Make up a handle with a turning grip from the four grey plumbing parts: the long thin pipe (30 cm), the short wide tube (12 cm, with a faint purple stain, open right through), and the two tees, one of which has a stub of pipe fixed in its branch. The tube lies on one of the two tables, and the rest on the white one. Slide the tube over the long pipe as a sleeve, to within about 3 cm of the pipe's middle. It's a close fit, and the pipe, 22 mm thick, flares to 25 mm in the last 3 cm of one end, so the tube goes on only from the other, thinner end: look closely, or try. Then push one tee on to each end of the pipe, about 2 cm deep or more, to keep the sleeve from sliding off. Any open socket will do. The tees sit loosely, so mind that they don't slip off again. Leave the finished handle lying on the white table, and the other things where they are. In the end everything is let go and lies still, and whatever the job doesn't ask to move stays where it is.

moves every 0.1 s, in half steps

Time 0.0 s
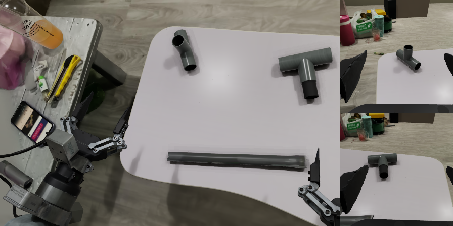C564 R518639268511528595599502488093e503612106 L416631299537522590592502462093e351613146

R496494500496492500465 L476496496498492500465
R490488501492484501465 L451490491494484502465
R488484501492478499473 L435492486492478503472e488474475
R482490501492474499491 L431494484492476501490e482470475
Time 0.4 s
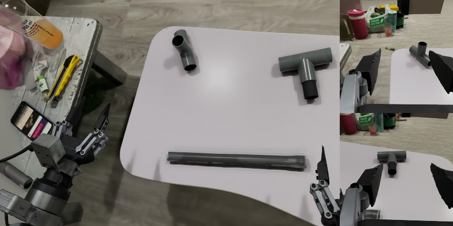C564 R515638268498533594600503501059e511610107 L405630297525526593596501474059e351609142

R484496501492476497500 L437500484492480503500
R484500501492476497500 L437502484492480503500
R480506501490476497500 L433506482490476501500
R486510501490478497500 L437506484492478501500e487478487
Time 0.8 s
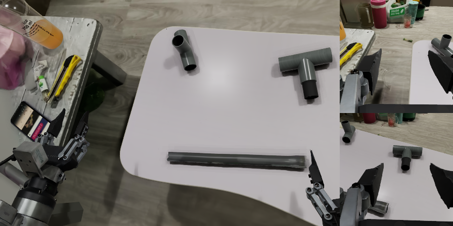C564 R511638268484539591599502516058e521608109 L393632294512532594599502487058e353606137

R484512501490476497500e572482525 L437506484492478501500e478478493
R486516501490474495500e578476531 L435512482490478501500
R486516501490476495500 L441510484492478499500
R484518501490478495500 L439510484492478499500e494490496
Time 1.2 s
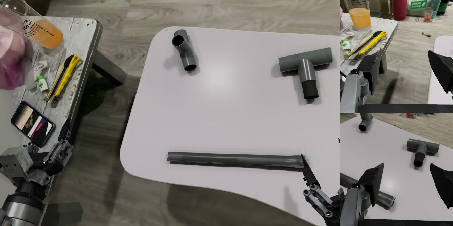C564 R507641268468547583594502535058e537604116 L378634290494539592600501506058e352603134

R482518501490474495500 L435514482490476499500e482490503
R486516499492476495500e565472540 L445510486490480501500
R490518501491478493500e567466544 L445510484490478499500
R482522499490474493500 L435512482492474497500e494502506
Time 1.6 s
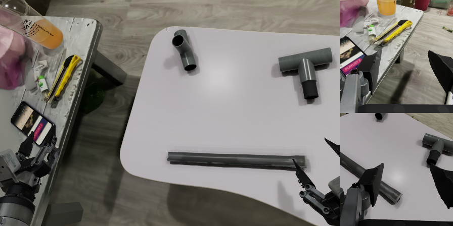C564 R503644268457552574587501549058e548600123 L367637287482545587598501520058e352603134

R486518501492478495500 L447510487494478496500e473496514
R488520501491476493500 L447510485492480499500
R484524499489472491500e550474561 L439514482488476497500
R492518503493478492500e541476551 L449510487492480497500e487508517
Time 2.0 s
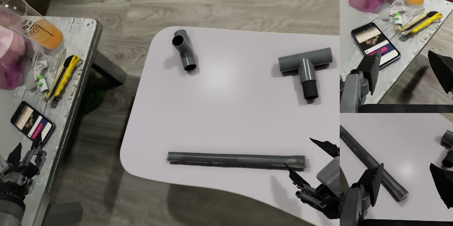C564 R498647268446559560575501566058e558596135 L353641283467553578592501538058e352605136

R490520501493478492500 L451508487494478494500e475504524
R484524499491472491500 L441516480490474495500
R490516503493480492500 L453512487492480497500
R492518505493478490500 L451514487492478495500e486512525
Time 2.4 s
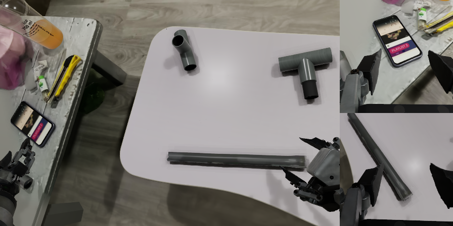C564 R495651268440565547562501578058e562595145 L343644279458559568585500553058e351607140

R484524499493470488500e518496567 L441520480490472493500e478514533
R490516507495480492500e513496549 L455508489494480496500
R490518503495478490500 L457512487492480495500
R484526499493470488500 L442520478489472491500e486516533
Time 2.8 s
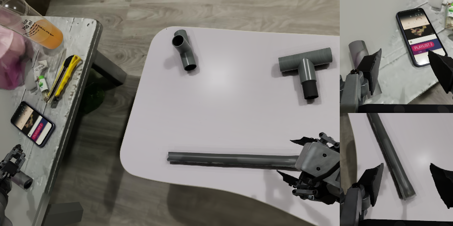C564 R492655267438572532546500589058e564595156 L333648275450566556575500567058e350611145

R486514505498480494500 L457512487494480494500e466498526
R490516507497480492500 L457510489494480494500
R488522501495474488500 L455518483493476490500
R486514505497480492500 L459514487495480492500e489508523
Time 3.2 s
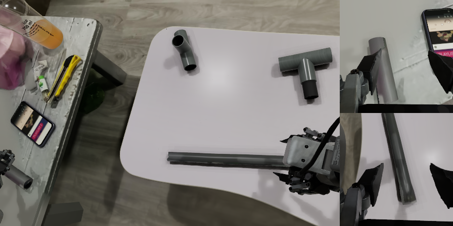C564 R489659268438576520531500595058e563597167 L324651271446572544563500577058e348613150

R490514503500484494500 L467514486493482492500e479500521
R492516501498482494500 L467512488494484494500
R492514501498484494500 L471510492498486494500
R496510504500488494500 L477510491498488496500
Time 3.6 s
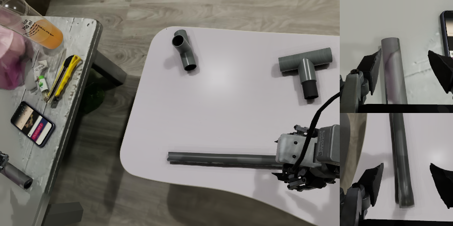C564 R488661268440579512519500598058e562597173 L318653269445575536555500584058e346614154

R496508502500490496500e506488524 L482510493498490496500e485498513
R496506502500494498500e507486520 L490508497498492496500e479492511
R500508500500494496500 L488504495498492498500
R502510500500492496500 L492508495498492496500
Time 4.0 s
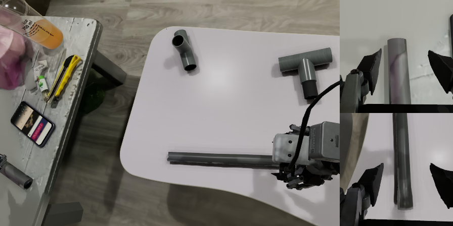C564 R487663268441581509514500599058e563596177 L316655268445577532550500587058e344614156

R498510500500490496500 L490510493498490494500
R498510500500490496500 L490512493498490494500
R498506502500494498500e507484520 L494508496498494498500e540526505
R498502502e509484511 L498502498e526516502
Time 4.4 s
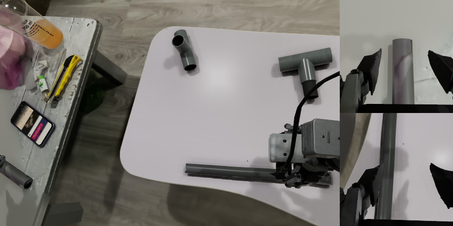C564 R486664268442581505508499600058e563595180 L315656267446579529546500589058e350619158

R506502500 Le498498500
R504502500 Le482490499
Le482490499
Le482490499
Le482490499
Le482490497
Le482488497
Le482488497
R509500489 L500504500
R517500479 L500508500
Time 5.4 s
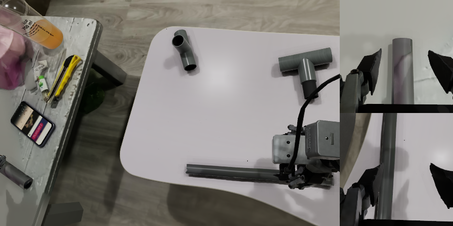C564 R488664267443582505508499600058e564593179 L314657267445579528545500589058e352620158

R526504468 L500516500e460476495
R530508464 L500522502e451470491
R534518470 L500526500
R529522480500502500500e513482479 L502526500
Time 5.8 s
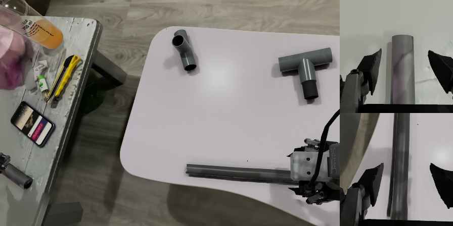C564 R494667261443582506509499600058e567590173 L314660267445579528545500589058e348617157

R519518489e509484489 L502520500
R515520491 L502518498
R508518497 L502518498
R508520497 L502516498
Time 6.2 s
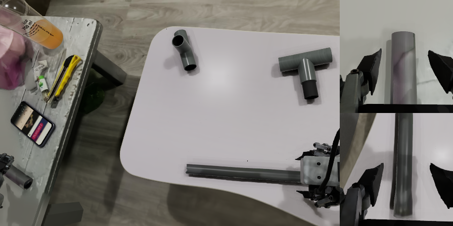C564 R497670260443582506509499600058e568589171 L314663267445579528545500589058e348617157

R504518498 L502514498
R500512498 L502510500
R496512498 L502512500
R496514498 L502512500
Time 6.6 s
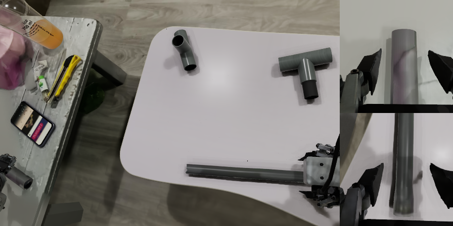C564 R498673260443582506510499600058e568589171 L314665267445579528545500589058e348617157

R496516498 L504514500
R496512498 L504510498
R496506498 L502506498
R496502498
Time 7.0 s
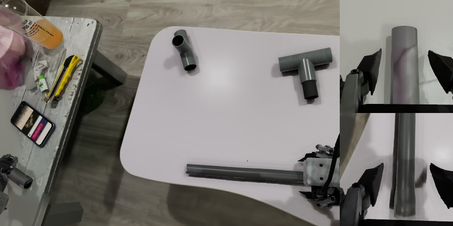C564 R498675260443582506510499600058e567590171 L314666267445579528545500589058e348617156

R496500500
R496500500
hold
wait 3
R500500500500500500460 L502502500502500500460
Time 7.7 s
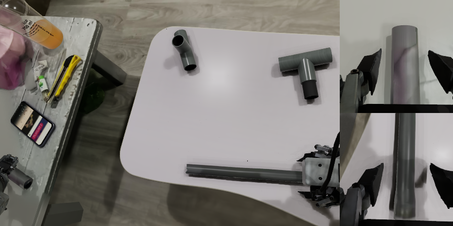C564 R498675260443582506509499600053e567590172 L314666267445579528545500589054e348617156

R500500500500500500460 L502500500502500500460
R500500500500500500460 L502500500500500500460
R500500500500500500471 L500500502500500500468
R500500500500500500479 L502500502500500500468
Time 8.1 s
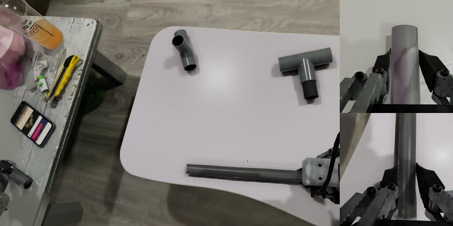C564 R498675259443582506509499600021e567590172 L314666267445579528545499589033e348617156

R500500500500500500479 L500500500500500500468
R500500500500500500479
R502488506 L512480503500508502490
R507476514 L524462506500516502490
R512462533504502500490 L541456513502528504490
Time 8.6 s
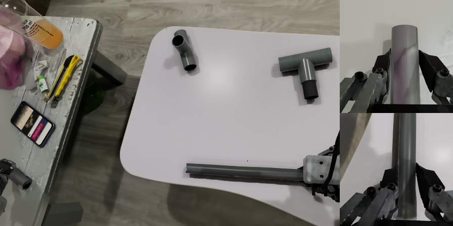C564 R498673260443582505509500600021e567590172 L317663267447579531550500587033e347616155

R517456543 L551462517504536504490
R521458549 L559472516504538504490e450444469
R524462555504502500490 L561476516504538506490e442438478
R524468559 L561480516502538506490
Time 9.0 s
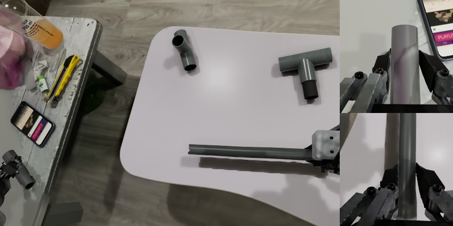C564 R502665269443582507510498599021e567589177 L328657271454576546571499571033e339605149

R524470557506500500490 L563484516502538504490
R524474559e500484538 L561486516504538504490e445436494
R526476558504502500490e501480540 L563490514504538502490e440430502
R528484558 L561492514502540504490
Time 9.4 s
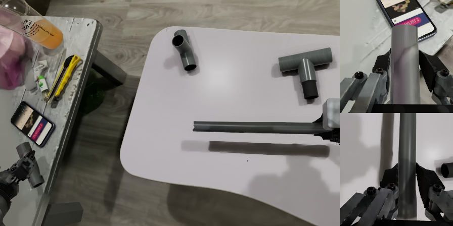C564 R507660281443582510510495599021e566587185 L343654276470573561589499545033e328592148

R528488558504502500490 L561492514502538504490
R521498547 L563496514504538502490
R516508533 L563496516504538502490e453444523
R509508517e501484516 L559500514504536502490e452444531
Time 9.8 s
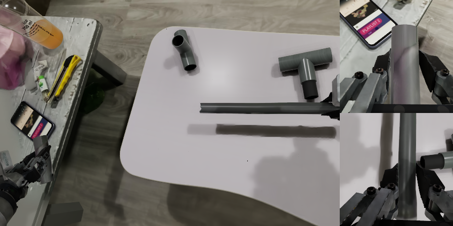C564 R510660290443581512511493599021e564587191 L356653279487571569598500519033e320582151

R504502506e509478507 L561500514504538502490
R506498500 L559504510502538502490
R504498500 L557502514504536502490
L555500516506536502490
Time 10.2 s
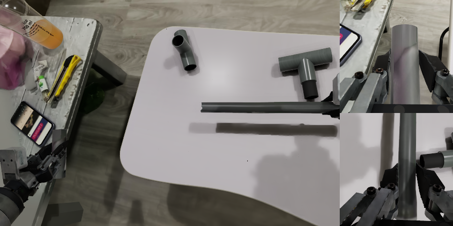C564 R511660290444582512511493599021e565584193 L370653282506568573600500491033e313574158

L557504514504536500490
Re508482501 L557506514504536500490
Re508480501 L555504516504538502490
R504502500 L555508514504538500490
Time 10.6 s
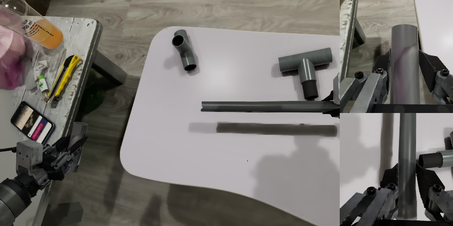C564 R511660290444582512511493599021e566582193 L383653285527566570593500464033e308570168

L555508516504536500490
L555510516504536500490
L557506516504538498490
L555508516504536500490
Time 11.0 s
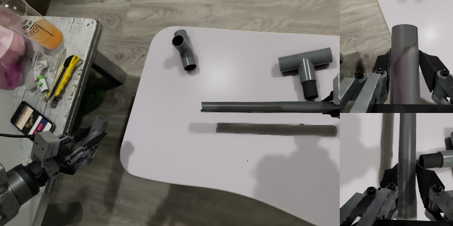C564 R511660290444582512511493599021e566582193 L396654288546564562580500440033e304566182

Re506482502 L553508519504536500490
Re508482501 L557510516504538498490e495490584
R506500498 L553512519504536498490e501496582
L553512517504536498490
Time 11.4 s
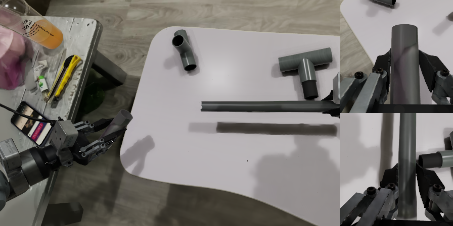C564 R511660290444582512511493599021e567580193 L409656290563561548561500420033e304566198

L553510519504536498490
L553510519502536498490
L555510520502536496490
L556510522504534496490
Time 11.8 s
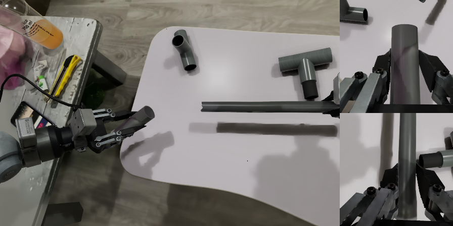C564 R511660290444582512511493599021e567580193 L422658292576558529536500407033e309580206

Re504486502 L555514520502534496490
Re506484504 L557514518502536496490
L551512521502532496490
L531508516500518498490
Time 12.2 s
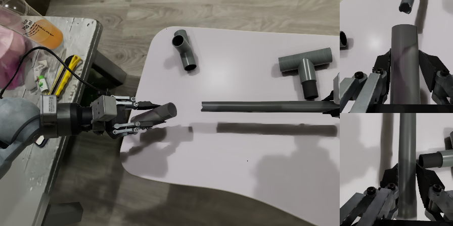C564 R511660290444582512511493599021e567578194 L433660294582556511512500401033e319594216

L523508513500514498490
L526510506500518498490
L529510508500518498490
L521508509502514498490
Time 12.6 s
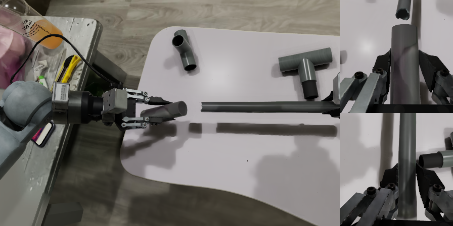C564 R511660290444582512511493599021e567578194 L438661295584555500500500400033e325599222

L514506507502508500490
L510506503500508500490
L512506499500508498490
Re504488502 L512508501500508500490
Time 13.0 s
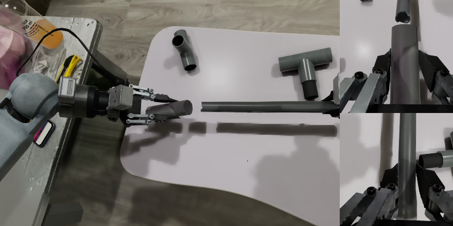C564 R511660290443582512511493599021e567578194 L441662295584554495494501400033e328601226

Re504486504 L514508499498508500490
L514504503500508498490
L506506502
L500504502
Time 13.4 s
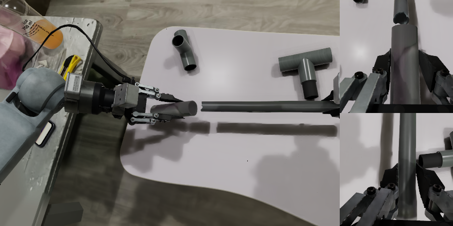C564 R511660290444582512511493599021e568576194 L443663295584554492490500400033e331602228

hold
hold
hold
hold
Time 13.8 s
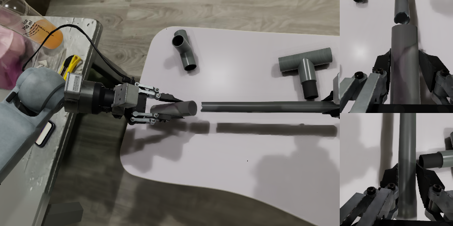C564 R511660290444582512511493599021e568576194 L443663295584554492490501401033e331602228

hold
L506502500
L512504501
L514506501
L512506503
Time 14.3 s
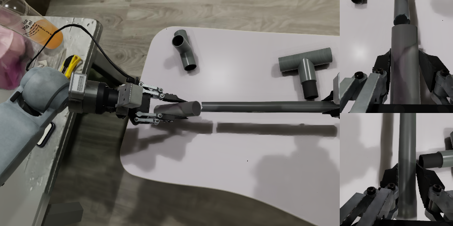C564 R511660290443582512511493599021e568576194 L445664295584553491489501401033e332603229

L512504503
L514500501
L510500501
L510498499
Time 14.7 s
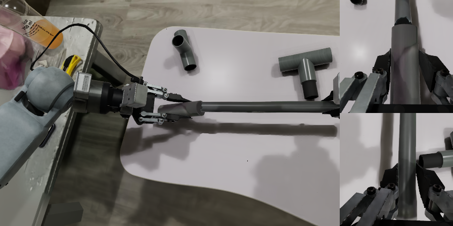C564 R511660290443582512511493599021e568576194 L447664295584554491490500401033e334604229

L512498499
L510494499500500502490
L506490500500502506490
L504486500503502512490
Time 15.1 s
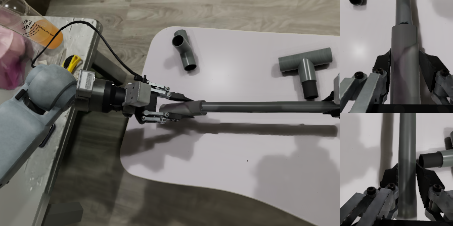C564 R511660290444582512511493599021e568576194 L449664295582557491489500401033e334604231

L504488500503500518490
Re502488502 L506488500504500524490
Re502488504 L508488497504500526490
L510488497506502524490
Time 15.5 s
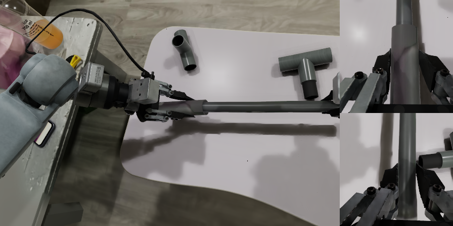C564 R511660290443582512511493599021e568575195 L449663295571570493490500401033e335601235

L512490495504502524490
L516492495503500516490
L520492495503502508490
L512500495
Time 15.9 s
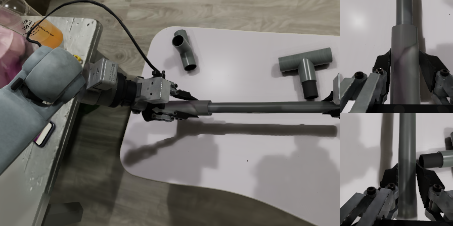C564 R511660290444582512511493599021e568575195 L452662295563577494489500401033e337600239

R494500502 L512496499500500504490
R488500503 L512500499
R486500501 L514498497500500502490
R482500501 L512500497
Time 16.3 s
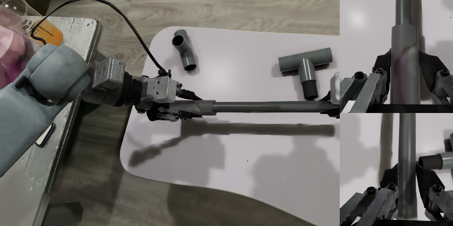C564 R510660290444582512511493599021e568575195 L454662295561579494489500401033e339600241

R482500501 L514498499
R480500501 L516498499e505494512
R480502501 L516500499e505492512
R480502501 L510500499
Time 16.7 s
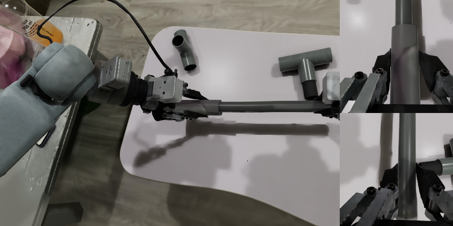C564 R507660291444582512511493599021e568575196 L457661294561579494489500401033e340600242

R480502499 L512500499500500498490
R482502499 L516498497500500496490
R486502499 L510500497
R486502501 L510500497
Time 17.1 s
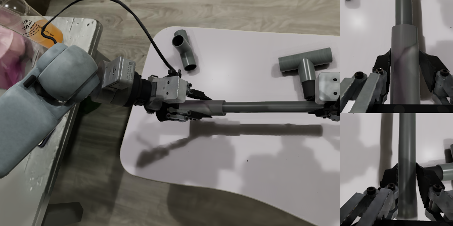C564 R505660291444582512511493599021e567575196 L459661294562578494489501401033e341600243

R482502501 L514500499
R482502501 L514500497
R482502501 L514500497
R482502501 L514500499e505492512
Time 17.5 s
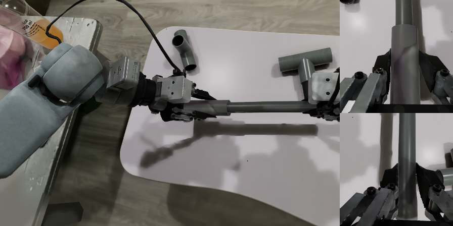C564 R502660291444582512511493599021e567576197 L462661294562578494489501401033e343601243

R480502501 L516500497500500502490e505490516
R482502501 L510500497
R482502499 L512498497
R482500499 L514498497
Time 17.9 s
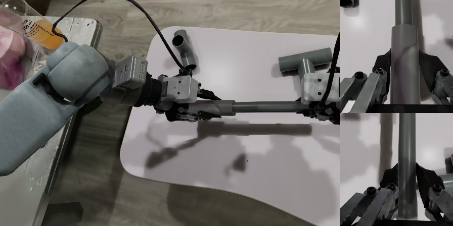C564 R500660291444582512511493599021e566576198 L464661293562578494489500401033e344600245

R482502501 L516500497
R480502501 L516500499
R480502501 L516500499
R484500501 L510500497e503490512
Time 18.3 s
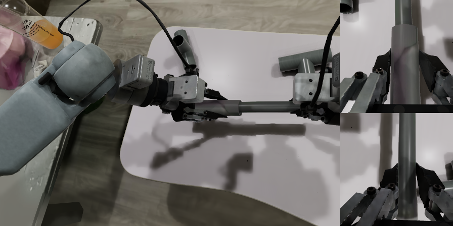C564 R497660291444582512511493599021e566577198 L467661293562578494489500401033e346601246

R486502501 L510500497e501488512
R484502501 L510500497
R480502501 L514500497
R480502499 L516500497
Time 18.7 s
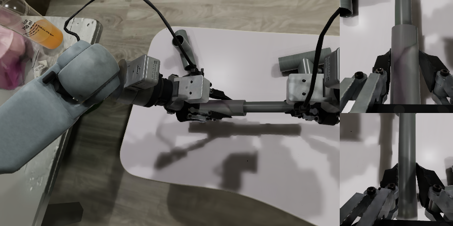C564 R495660292444582512511493599021e565577199 L470661293562578494489501401033e347600248

R480500501 L516500497
R484500501 L512500497
R484500501 L512500497e503488512
R484502501 L514500497e503486514
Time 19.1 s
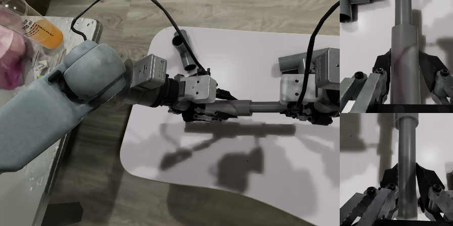C564 R492660292444582512511493599021e565577200 L473661292562578494489501401033e349599250

R482502501 L512500497
R480502501 L512500497
R480502501 L516500495
R486500501 L512500495
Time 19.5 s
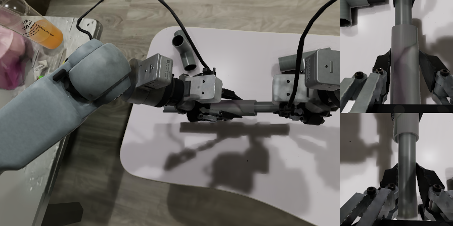C564 R489660292443582512511493599021e564578201 L475661292562578494489501401033e350599251

R492500501 L506500498
R496502500 Le498490506
R496500500 Le496490506
R496500500
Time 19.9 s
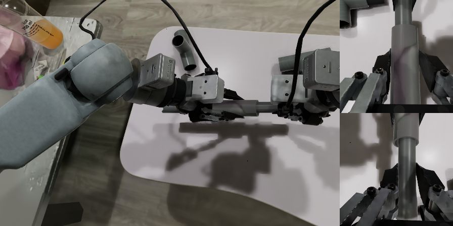C564 R489660292443582512511493599021e564578201 L475661292562579494489501401033e350598252

hold
hold
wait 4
L500500498500500500525
L500500498500500500525
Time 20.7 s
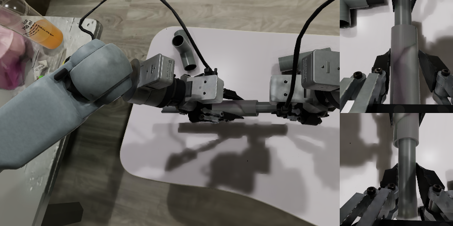C564 R489660292443582512511493599021e564578201 L475661292562578494489500401041e350598252

L500500500500500500523
L498502502500500502509
hold
hold
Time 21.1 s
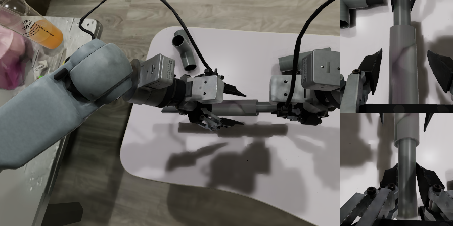C564 R489660292444582512511493599021e564578201 L475661292561579493489500401057e350598252

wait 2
L498482504500502502500
L494464506500506502500
L485458519502520506500
L476466526503530512500
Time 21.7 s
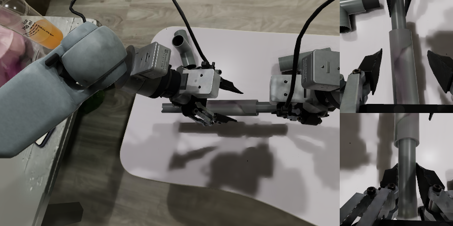C564 R489660292444582512511493599021e564578201 L473655293557581487478500402057e352592257

L471472542505530514500
L469480542505532514500e529436550
L465490542507532514500e531438544
L463492547507530514500
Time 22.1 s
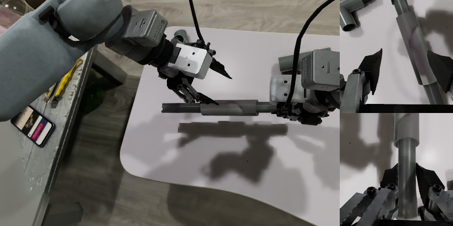C564 R489660292444582512511493599021e564578201 L467651300545586478455500411057e358580267

L463496545507530514500
L465498544507530514500
L465500544507530512500
L465502544509532511500e536446528
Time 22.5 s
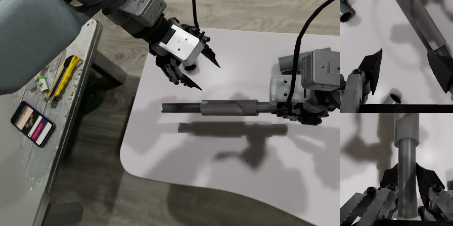C564 R489660292444582512511493599021e564578201 L459651308532591473435500424057e366573272

L461504545511532511500e534442524
L461504545511530511500
L463506543509530509500
L465508542511532509500
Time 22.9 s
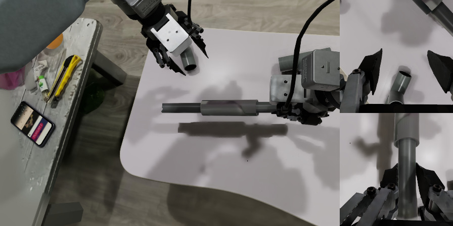C564 R489660292444582512511493599021e564578201 L452652316518595474418500442057e373565276

L465508542512530507500e529460512
L468510536510528507500e523456511
L476506528508518505500
L485506519506514504500
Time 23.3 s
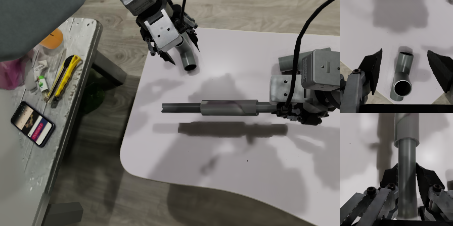C564 R489660292444582512511493599021e564578201 L446653322510597478409500458057e377559277

L483508519506516504500
L487508519506514502500e514470505
L489506515504512502500e512464505
L485502515504510504500
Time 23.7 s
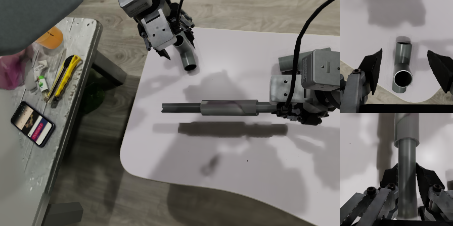C564 R489660292444582512511493599021e564578201 L443655326506598480406499467057e379555278

L493506510504508502500
L495510508504510500500
L496510506504512500500e510482501
L496510506502508502500e512478503
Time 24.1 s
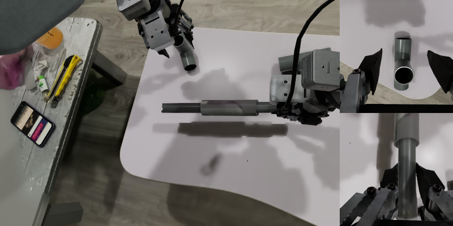C564 R489660292444582512511493599021e564578201 L442657327504598482404499473057e380554278

L496502504
hold
hold
hold
L500522500
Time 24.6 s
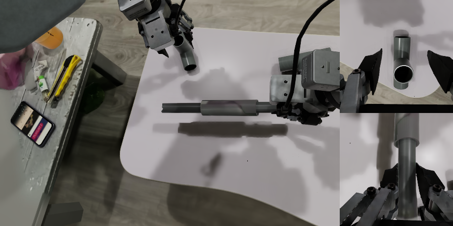C564 R489660292444582512511493599021e564578201 L442657328504598483403499474057e382553278

L498544502
L494558498
L498554498
L498544500
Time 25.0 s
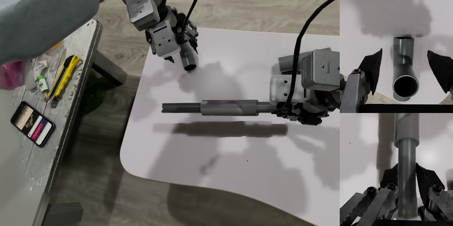C564 R489660292444582512511493599021e564578201 L442667328504598483403499474057e384558278

L498536500
L498526500
L500522498
L500520498
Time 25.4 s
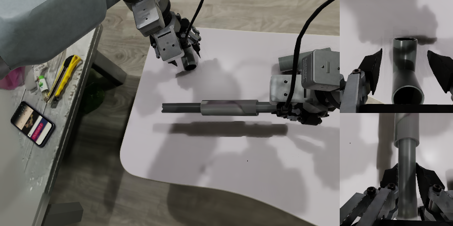C564 R489660292444582512511493599021e564578201 L442672328504598483403499474057e386561278

L500518498
L498518500
L500518500
L500518498
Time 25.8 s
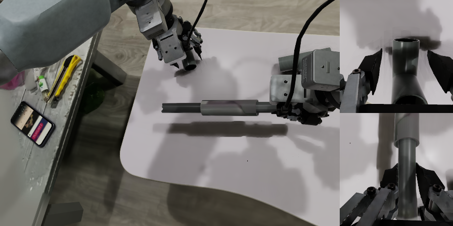C564 R489660292444582512511493599021e564578201 L441675328504598483403499474057e387563278

L500512498
L500506498
hold
hold
hold
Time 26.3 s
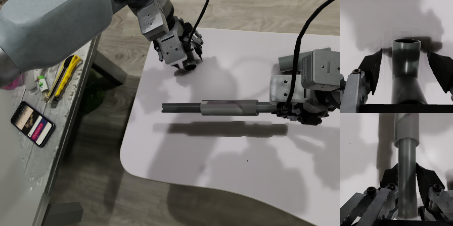C564 R489660292444582512511493599021e564578201 L441676328504598483403499474057e388563277

L500502500500498500460
L500500500500498500460
L500502500500500500460
L500502498500500498470
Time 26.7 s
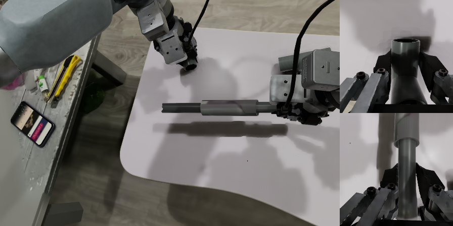C564 R489660292444582512511493599021e564578201 L441676328504598483404499474031e388563277

L500502498500500500470
L500502498500500500470
R500502500 L496492494498492500490
R498504498496500500490 L493484488496482498490
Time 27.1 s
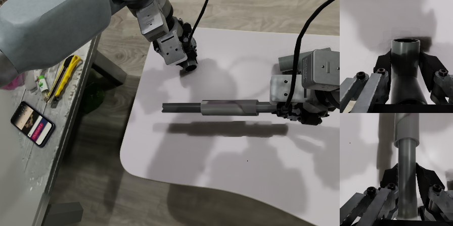C564 R489660292444582512511493599021e564578201 L441676328504598483404499472031e387563277

R498510498492500503490 L483474481496472498490
R498514498492500503490 L476468477496468496490
R502514500494500500490 L474470468494468494490
R500512498494500500490 L474474466494466494490
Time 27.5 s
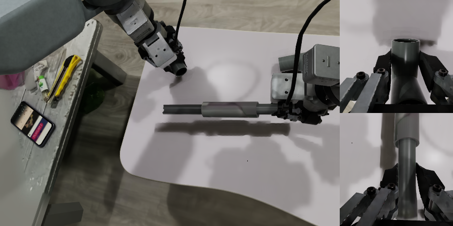C564 R488662292442581507511499599021e562579204 L435671323511597481415500447031e372559276

R498506500 L476476464494466494490
L478478463494466494490
L476480464494466494490
L476482464496466494490
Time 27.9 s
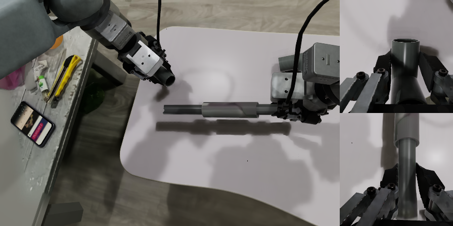C564 R488663292442581507511500599021e562579204 L429668316520596481432499427031e357557272

L475484462495466492490
L475484460495468492490
L475488460495466492490
L477490457495466492490
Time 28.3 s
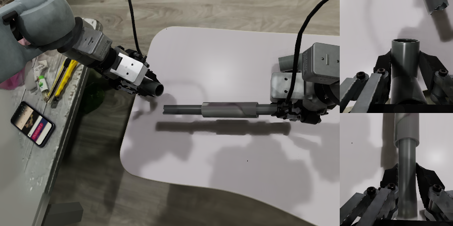C564 R488663292442581507511500599021e562579204 L424666310528595484450500413031e344556266

L479492455497466492490
L483492459497470492490
L492494466498482494490
L500496474500484496490
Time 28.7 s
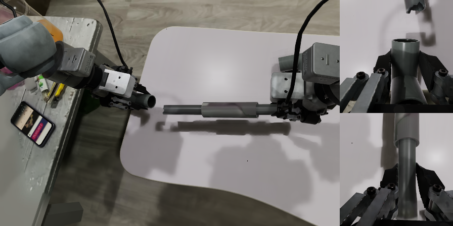C564 R488663292442581507511500599021e562579204 L420666302535593490471500404031e331556257

L507498478500482496490
L504502476498484496490
L503500480498486496490
L501498488500490496490
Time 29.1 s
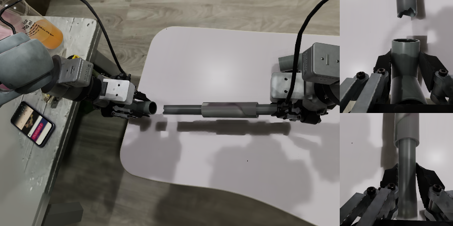C564 R488663292442581507511500599021e562579204 L420666298538592493482500402031e328557253

L508498493500492498490
L514500495500490498490
L516502495500490496490
L512502493500492496490
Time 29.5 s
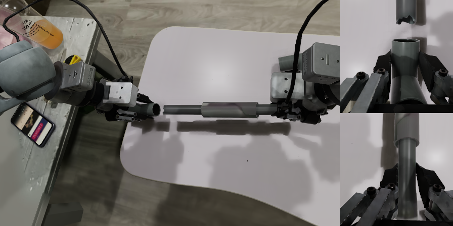C564 R488663292442581507511500599021e562579204 L422667297540592496488501401031e327558252

L504498498
L502496500
L500496502
L500496502
L500496502
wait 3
L506500498
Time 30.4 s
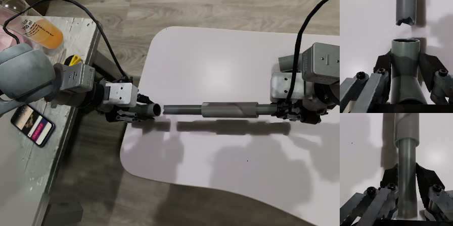C564 R488663292442581507511500599021e562579204 L423667297540591496490501401031e326558252

L512502497
L516504495500500502490
L514504495
L514502495
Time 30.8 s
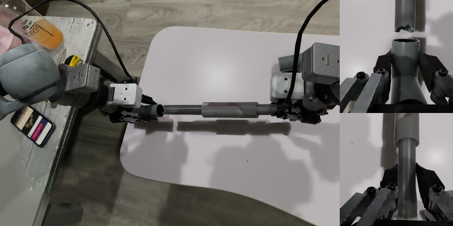C564 R488663292442581507511500599021e562579204 L425668297539592497490501400031e328559253

L514502497
L514500497
L514500497e511490511
L516500499e511488513
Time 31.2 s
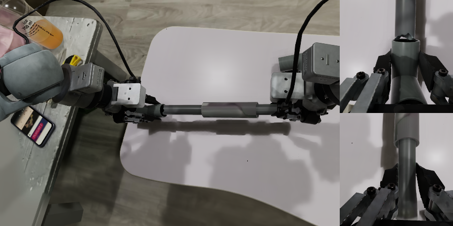C564 R488663292442581507511500599021e562579204 L427667296540592497491500400031e329558254

L512500497
L506498498500500506490
L504494498501500514490
L514492497503502520490
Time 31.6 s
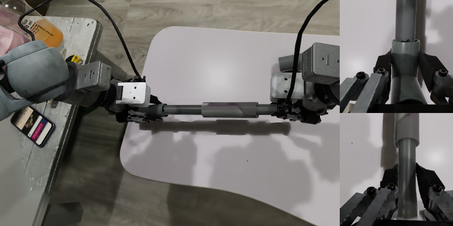C564 R488663292442581507511500599021e562579204 L428667296533594497491500400031e333556258

L514494497504502524490
L516498497502502524490e572436557
L516500499502502524490e599390568
L506500506503502518490
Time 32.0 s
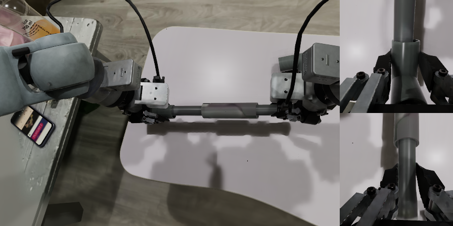C564 R488663291442581506511500599021e562579204 L432666295518598498491500400031e346545267

L502504506502502506490
L502506502
L510504499e531468512
L514502499e541460515
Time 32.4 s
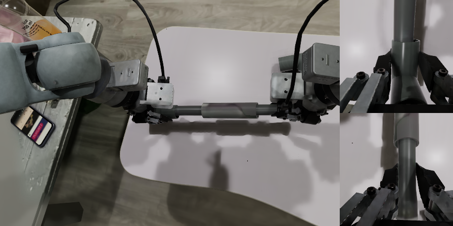C564 R488663292442581506511500599021e562579204 L434667295518598498491499400031e350541270

L506500506
L504502504
R500504500 L504506504e527476508
R500510498 L504510502e533472510
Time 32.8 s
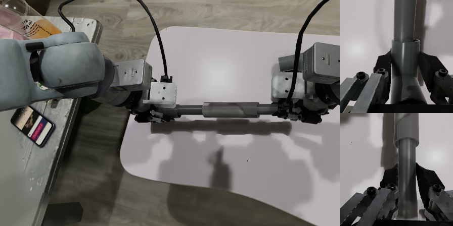C564 R489663292443582507511500599021e562579204 L435667295517599498491500400031e355536271

R498514498 L500512502
R496516498 L500514500
R498514498 L502512500e529480508
R498514496 L502514500e537474510
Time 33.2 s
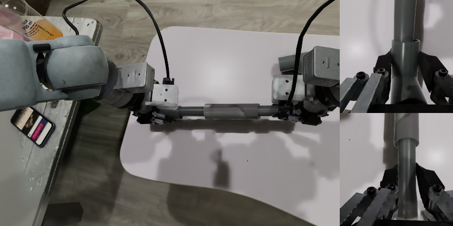C564 R489666292443582507511500599021e561580204 L435670295517599498491500400031e360533272

R498514498 L500512504
R496516498 L500512502
R498516498 L502514502e526488506
R498518498 L502516500e533484508
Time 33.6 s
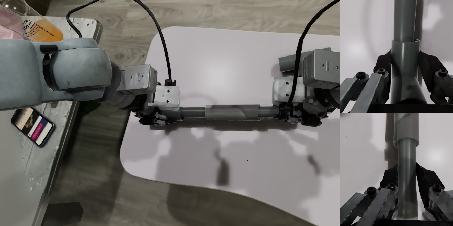C564 R489668292443582507511500599021e561581205 L435672295517599498491500400031e364532274

R498516498 L500512502
R498516498 L502512502
R498518498 L504514502
R498514498 L502510500e526490504
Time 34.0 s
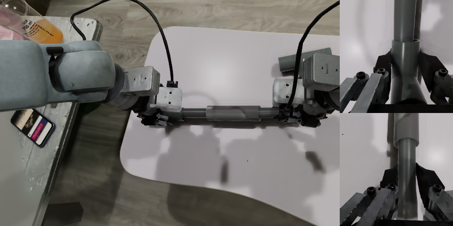C564 R489671292442581507511500599021e560582205 L434675295517599498491500400031e367531274

R498514498 L502510500e530486504
R498514498 L502510502
R498510498 L502506502
R500506496 L504502500
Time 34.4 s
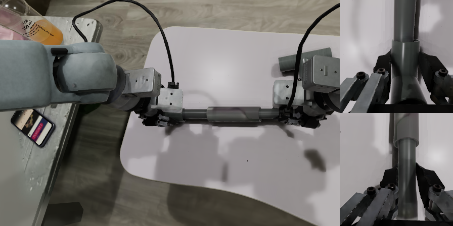C564 R489673292442581507511500599021e560583205 L434676295517599498491500400031e370530275

R500504498
R500504498
R498504498
R498502496
R498502498
R500500500 L500500500
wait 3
R500500500500500500537 L500500500500500500527
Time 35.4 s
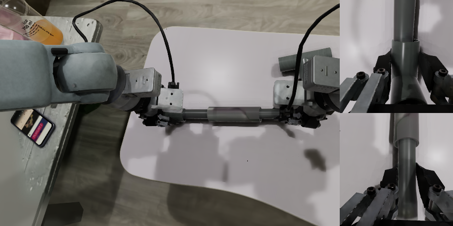C564 R489673292442582507511500599023e559583205 L435676295517599498490500400032e370530275

R500500500500500500537 L500500500500500500527
R500500500500500500532 L498500500500500500524
R502500500500500500513 L498500500500500500510
hold
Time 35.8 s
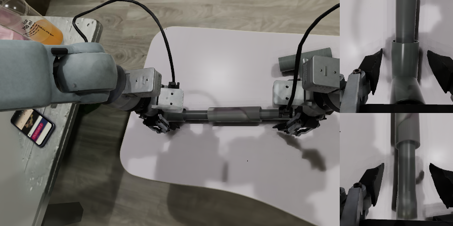C564 R488673292442581507511499599057e559583205 L435676295517598498490500400056e370530275

hold
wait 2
R502480504 L508498499500500498500
R505460508500498500500 L518496499500500494500
R510446529502494500500 L532492500499500488500
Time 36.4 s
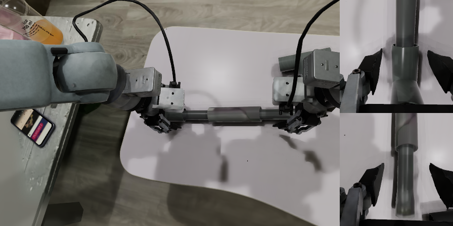C564 R489668293442581505509500600057e559581207 L437676295520598498490500401057e369530275

R515444547502492500500 L536490500497498486500
R511458545502494500500 L528492500497498488500
R515474553502494500500 L528492500499498488500
R520484563500492498500 L532490500499500488500e496504500
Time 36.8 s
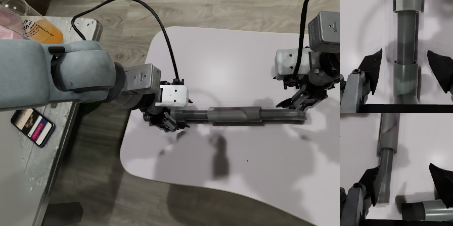C564 R491661302442581502502500600057e556578214 L443674295528596497491500400057e367532275

R520488559 L530490498499500490500e498502500
R519498553500496498500 L520496499499500492500
R521506545 L514502501500500494500
R517506545500498500500 L508504501500498496500
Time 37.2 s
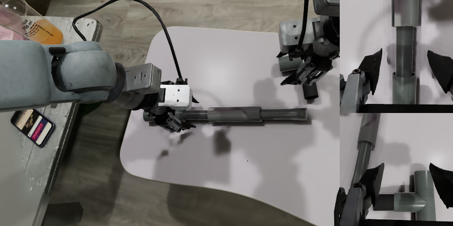C564 R494660312442582499498499600057e547577225 L446673295533594497491500400057e367532275

R516506535500498500500e465482540 L510502503500498496500
R512504527e470480534 L508502501
R515508521500498496500 L506500502
R511510515 L504498504
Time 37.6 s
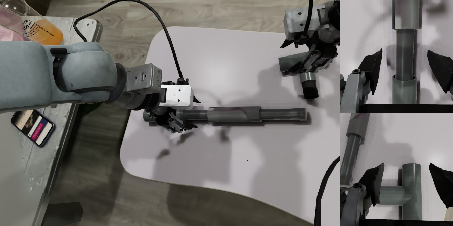C564 R496661316442582498497500600057e541574231 L447674295534594497491500400057e367533275

R505510514500498500500 L504498504
R507510514 L504500502
R505510514 L504500502
R505508514500498498500
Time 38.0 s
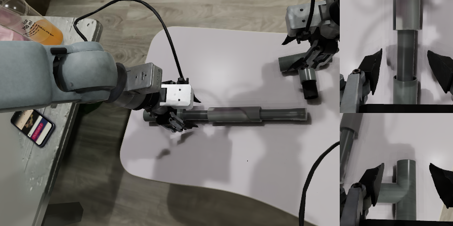C564 R497663319442582497495500600057e536575234 L447674295534594497491500400057e367533275

R503504508e481490517
R502502506
R508504501
hold
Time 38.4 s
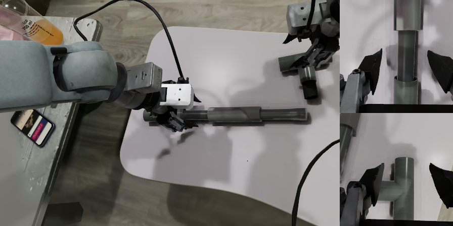C564 R497664320443582497495500600057e534574236 L447674295534594497491500400057e367533275

hold
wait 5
R498512498 L500504498
R496524496 L500510496500498498500
R498532494 L500508496
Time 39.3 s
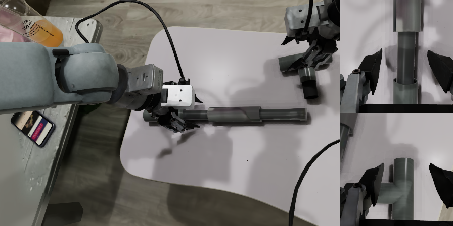C564 R496666320443582497494499600057e533575236 L448675295535594497492500400057e367534275

R500532496 L496502496
R502526498 L498498500
R502522498
R502516498
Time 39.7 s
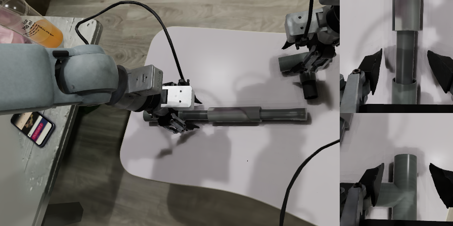C564 R496670320443582497494499600057e529577237 L448675294535594497492500400057e367534275

R500516498
R502516498
R502518498
R502516498
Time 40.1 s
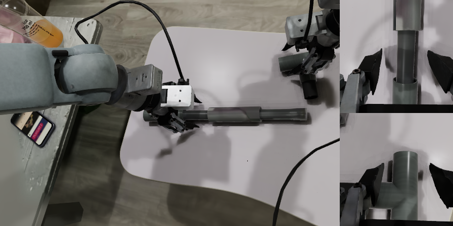C564 R496673320443582497494499600057e527578238 L448675295535594497492500400057e366534275

R500510496
R502504496
R502502496
R502502496
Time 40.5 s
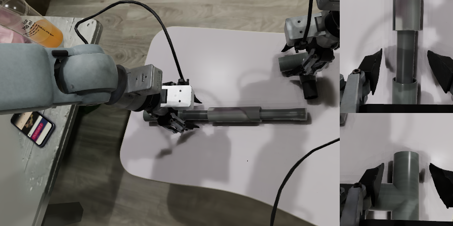C564 R496674320443582497494499600057e526579238 L448675295535594497492500400057e366534275

R504502498
R502502498
hold
hold
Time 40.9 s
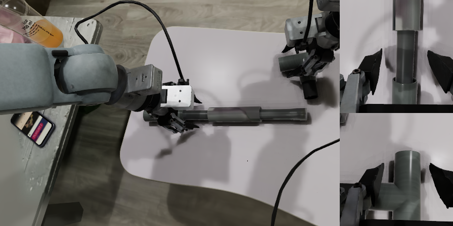C564 R496674319443582497494500600057e526579238 L448675295535594497492500400057e366534275

hold
hold
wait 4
R500500500500500500460 L500502500500500500460
R500500500500500500460 L500502500500500500460
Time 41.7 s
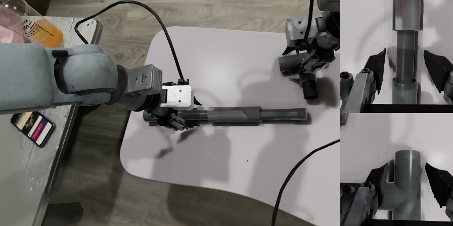C564 R496674319443582497494500600039e526579238 L448675295535594497492500400038e366534275

R500500500500500500460 L500500500500500500460
R500500500500500500469 L500500500500500500471
R500500500500500500469 L500502500500500500480
R500500500500500500469 L500500500500500500480
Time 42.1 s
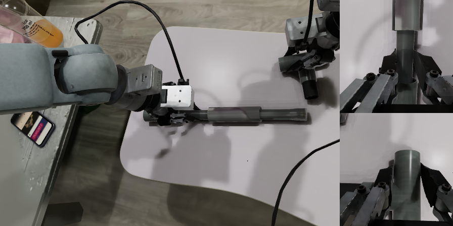C564 R496674319443582497494500600031e528579237 L448675295535594497492500400021e366534275

L500500500500500500480
R509484489500502504490 L500490500500500496490
R517466479501504508490 L500480500499500492490
R532460464501506510490 L500478500499500488490
R529458456501506510490 L500482500499500488490
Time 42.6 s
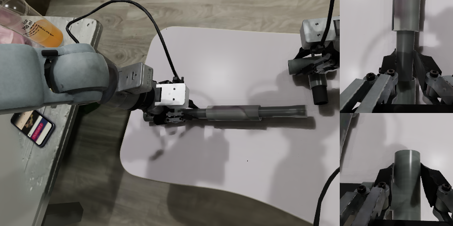C564 R502669314439579499499500600031e540577230 L448672294541591497493500400021e362534274

R527464456501504510490 L498488500499500490490
R527472452501504510490 L500498500499502490490
R529476448501504512490 L500508500499502492490
R533480450501504510490e555482446 L498514502500500494490
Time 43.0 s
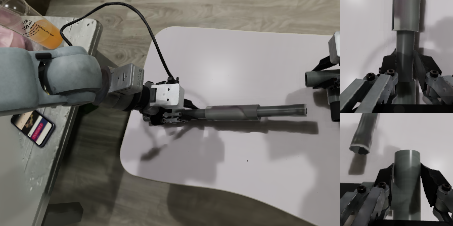C564 R509663304434575502503500600031e554576218 L448672294547588496492499400021e359535273

R527486452501504508490e547480451 L498508502
R521492455500502506490 L498502502
R515494459501502508490 L500500504
R510496467500502506490
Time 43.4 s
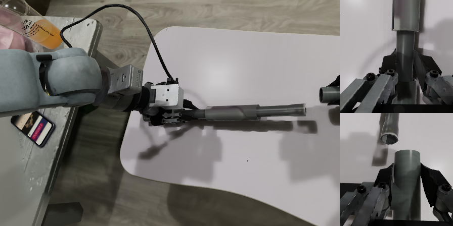C564 R514662295430572504506500600031e561573209 L448672294548588496492499400021e359536273

R509496477502502504490
R501494490
R491500493500502504490
R486502495
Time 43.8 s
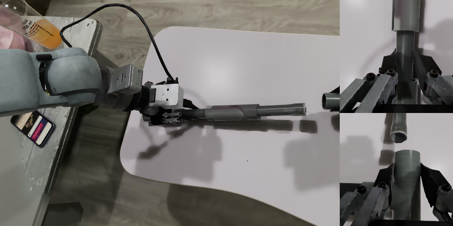C564 R514662292429570505508500600031e564573205 L448672295548588496492500400021e359536273

R488506493500502504490e504490498
R488506495e504488498
R491508491
R490504493500500502490
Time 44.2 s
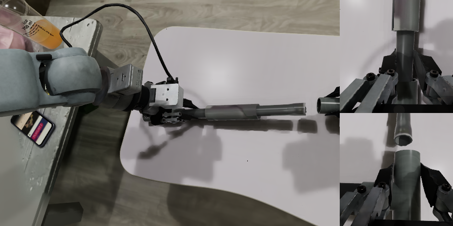C564 R512664291428569506509500600031e564572205 L448672295548588496492500400021e359536273

R492504495
R496502498
hold
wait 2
R494500500502502502490
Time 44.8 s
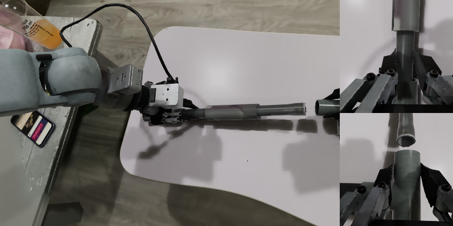C564 R511665291428569507509500600031e564573204 L448672295548588496492500400021e359536273

R490504499
R488508495500502502490
R488506499
R488502499
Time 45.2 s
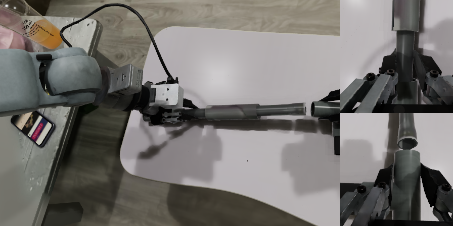C564 R509666290427568508510500599031e565573203 L448672295548588496492500400021e359536273

R486500501
R486500501
R486500501
R488496501
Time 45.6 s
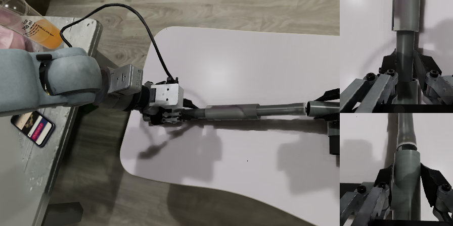C564 R507666290427568508511500599031e565573203 L448672295548588496492500400021e359536273

R490490501
R494488500500500494490
R496488500499500488490
R494490500499498480490
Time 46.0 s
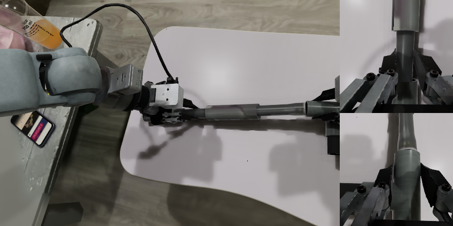C564 R507665290432573508511500599031e566571203 L448672295548588496492500400021e359536273

R490492501498498476490
R484492501498498472490
R484496499498498468490
R478496501498496476490
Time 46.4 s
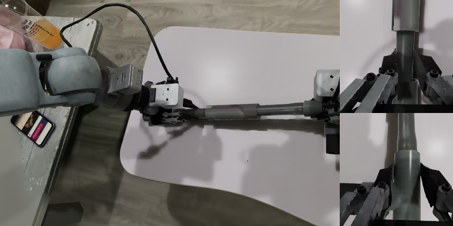C564 R506664291449586506512500599031e566566205 L448672295548588496492500400021e359536273

R474496500499496484490
R484500501499498488490
R484500501
R482502503
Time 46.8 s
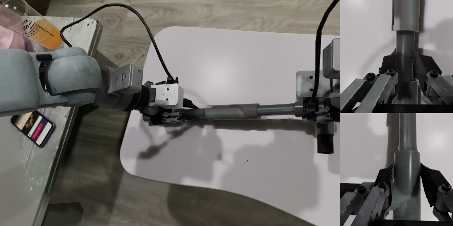C564 R503664291455589505511500599031e565564208 L448672295548588496492500400021e359536273

R484504501
R484502501
R484502501
R484502501
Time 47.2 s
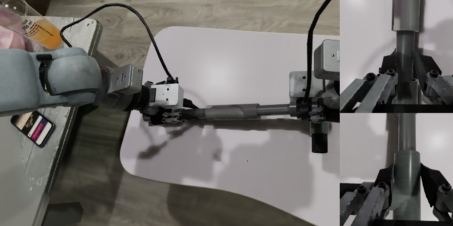C564 R500665291455589505511500599031e564565208 L448672295548588496492500400021e359536273

R486502499
R490504501500500502490 L498500500
R492506501502500504490 L498502500500500504490
R494510500502498506490 L496504500500500506490
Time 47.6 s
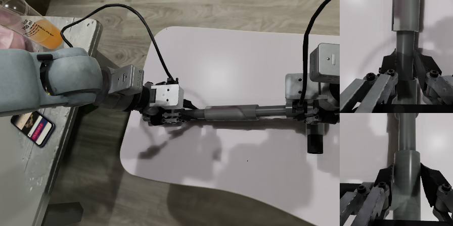C564 R499666291454589505511499599031e564565209 L447673295546588496492499400021e359536273

R498512500501500508490 L498500500502500506490
R500508502
R498508502500500504490 L498500500500500504490
R496510504502500506490 L496504500500498506490
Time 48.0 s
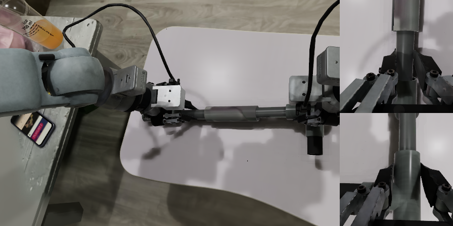C564 R498668291450586506510499599031e564567208 L447673294543590497492500400021e360535273

R496510504
R496510502500500504490 L498500502500500504490
R494510502500498506490 L498502502500500506490
R496508502
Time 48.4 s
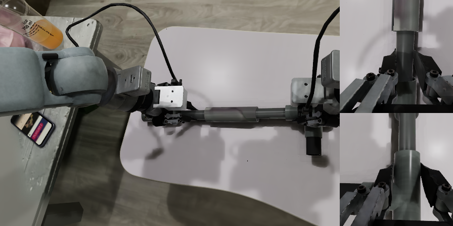C564 R498671291447585506510499599031e563569208 L446674294540591497492500400021e362535274

R496508502500500506490 L498500502500500506490
R494510502501500508490 L496502504500500506490
R496512502500500506490 L498502502500500506490
R494510504502500506490 L494502502
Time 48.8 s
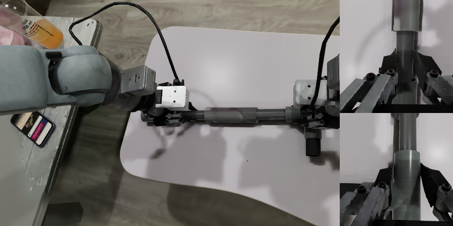C564 R498673291444583506510500599031e563571208 L446674294537593497492500400021e364534274

R496504504
hold
R498498504
R498498502
R496496502
R496498502
hold
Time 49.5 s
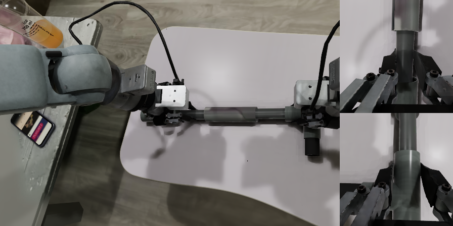C564 R497673291443582507511499599031e563572208 L446674295536593497492500400021e364534274

hold
hold
hold
R500500500500500500527 L500500500500500502537
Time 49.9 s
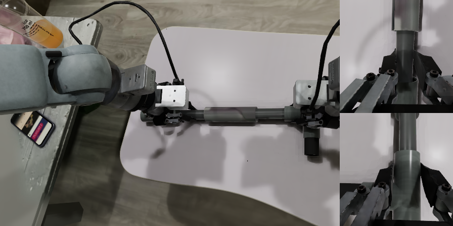C564 R497673291443582507510499599032e563572208 L445674295536593497492500400022e364534274

R500500500500500500527 L500500500500500502537
R500500500500500500524 L502500500500500500533
R500500500500500500509 L502500500500500500515
hold
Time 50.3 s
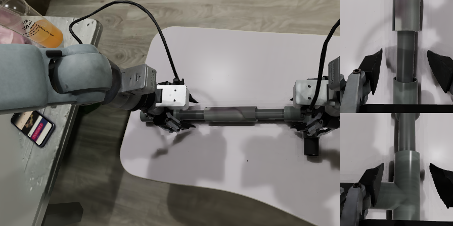C564 R497673291443582507510499599057e563572208 L445674295536593497492500400056e364534274

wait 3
R500496500 L500498500
R500494500 L500494500
R502478500 L500478500
R504464498 L502462498
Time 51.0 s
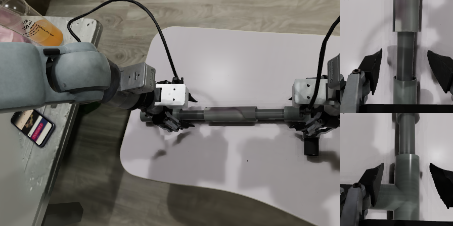C564 R497672291443582507510499599057e563571208 L445673295535593497492500400057e364533274

R508438499 L498438498
R508420499 L494420498
R512410501 L490412501
R516412499 L486414497e452458467
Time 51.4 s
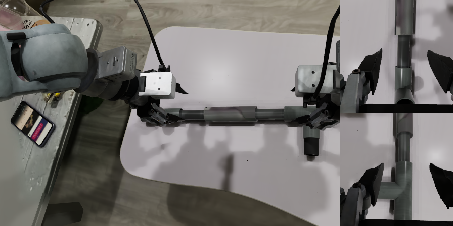C564 R498657291443582507510499599057e566565205 L445658295536593497492500400057e359523270

R518428499 L484432497e458468471
R516442499 L490444499
R510470497e505498492 L494470496
R506490500e502508496 L494492498
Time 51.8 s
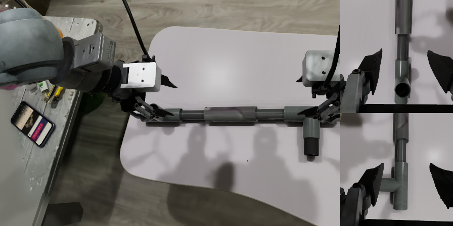C564 R501645291443582507510499599057e569561202 L443647295536593497492500400057e353518265

R502502496 L496502496
R504504496 L496502498
R504502498 L496502498
R504502498 L496502498
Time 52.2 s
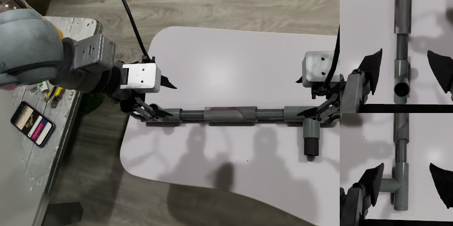C564 R500646291443582507510499599057e569562202 L442647295536593497492500400057e353518265

hold
hold
hold
hold
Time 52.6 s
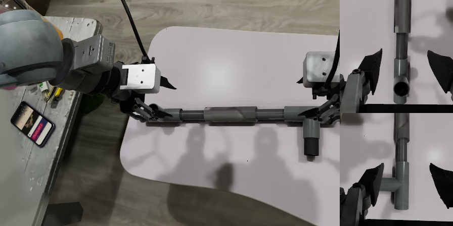C564 R501646291443582507510499599057e569562202 L442647295536593497492500400057e353518265

hold
hold
hold
hold
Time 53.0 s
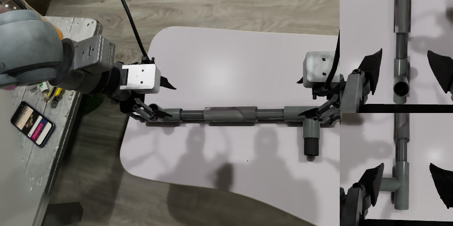C564 R501646291443582507510499599057e569562202 L442647295536593497492500400057e353518265

hold
hold
hold
hold
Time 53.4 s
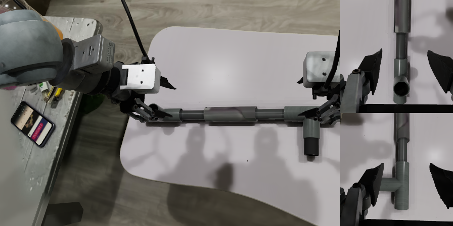C564 R501646291443582507510499599057e569562202 L442647295536593497492500400057e353518265

done
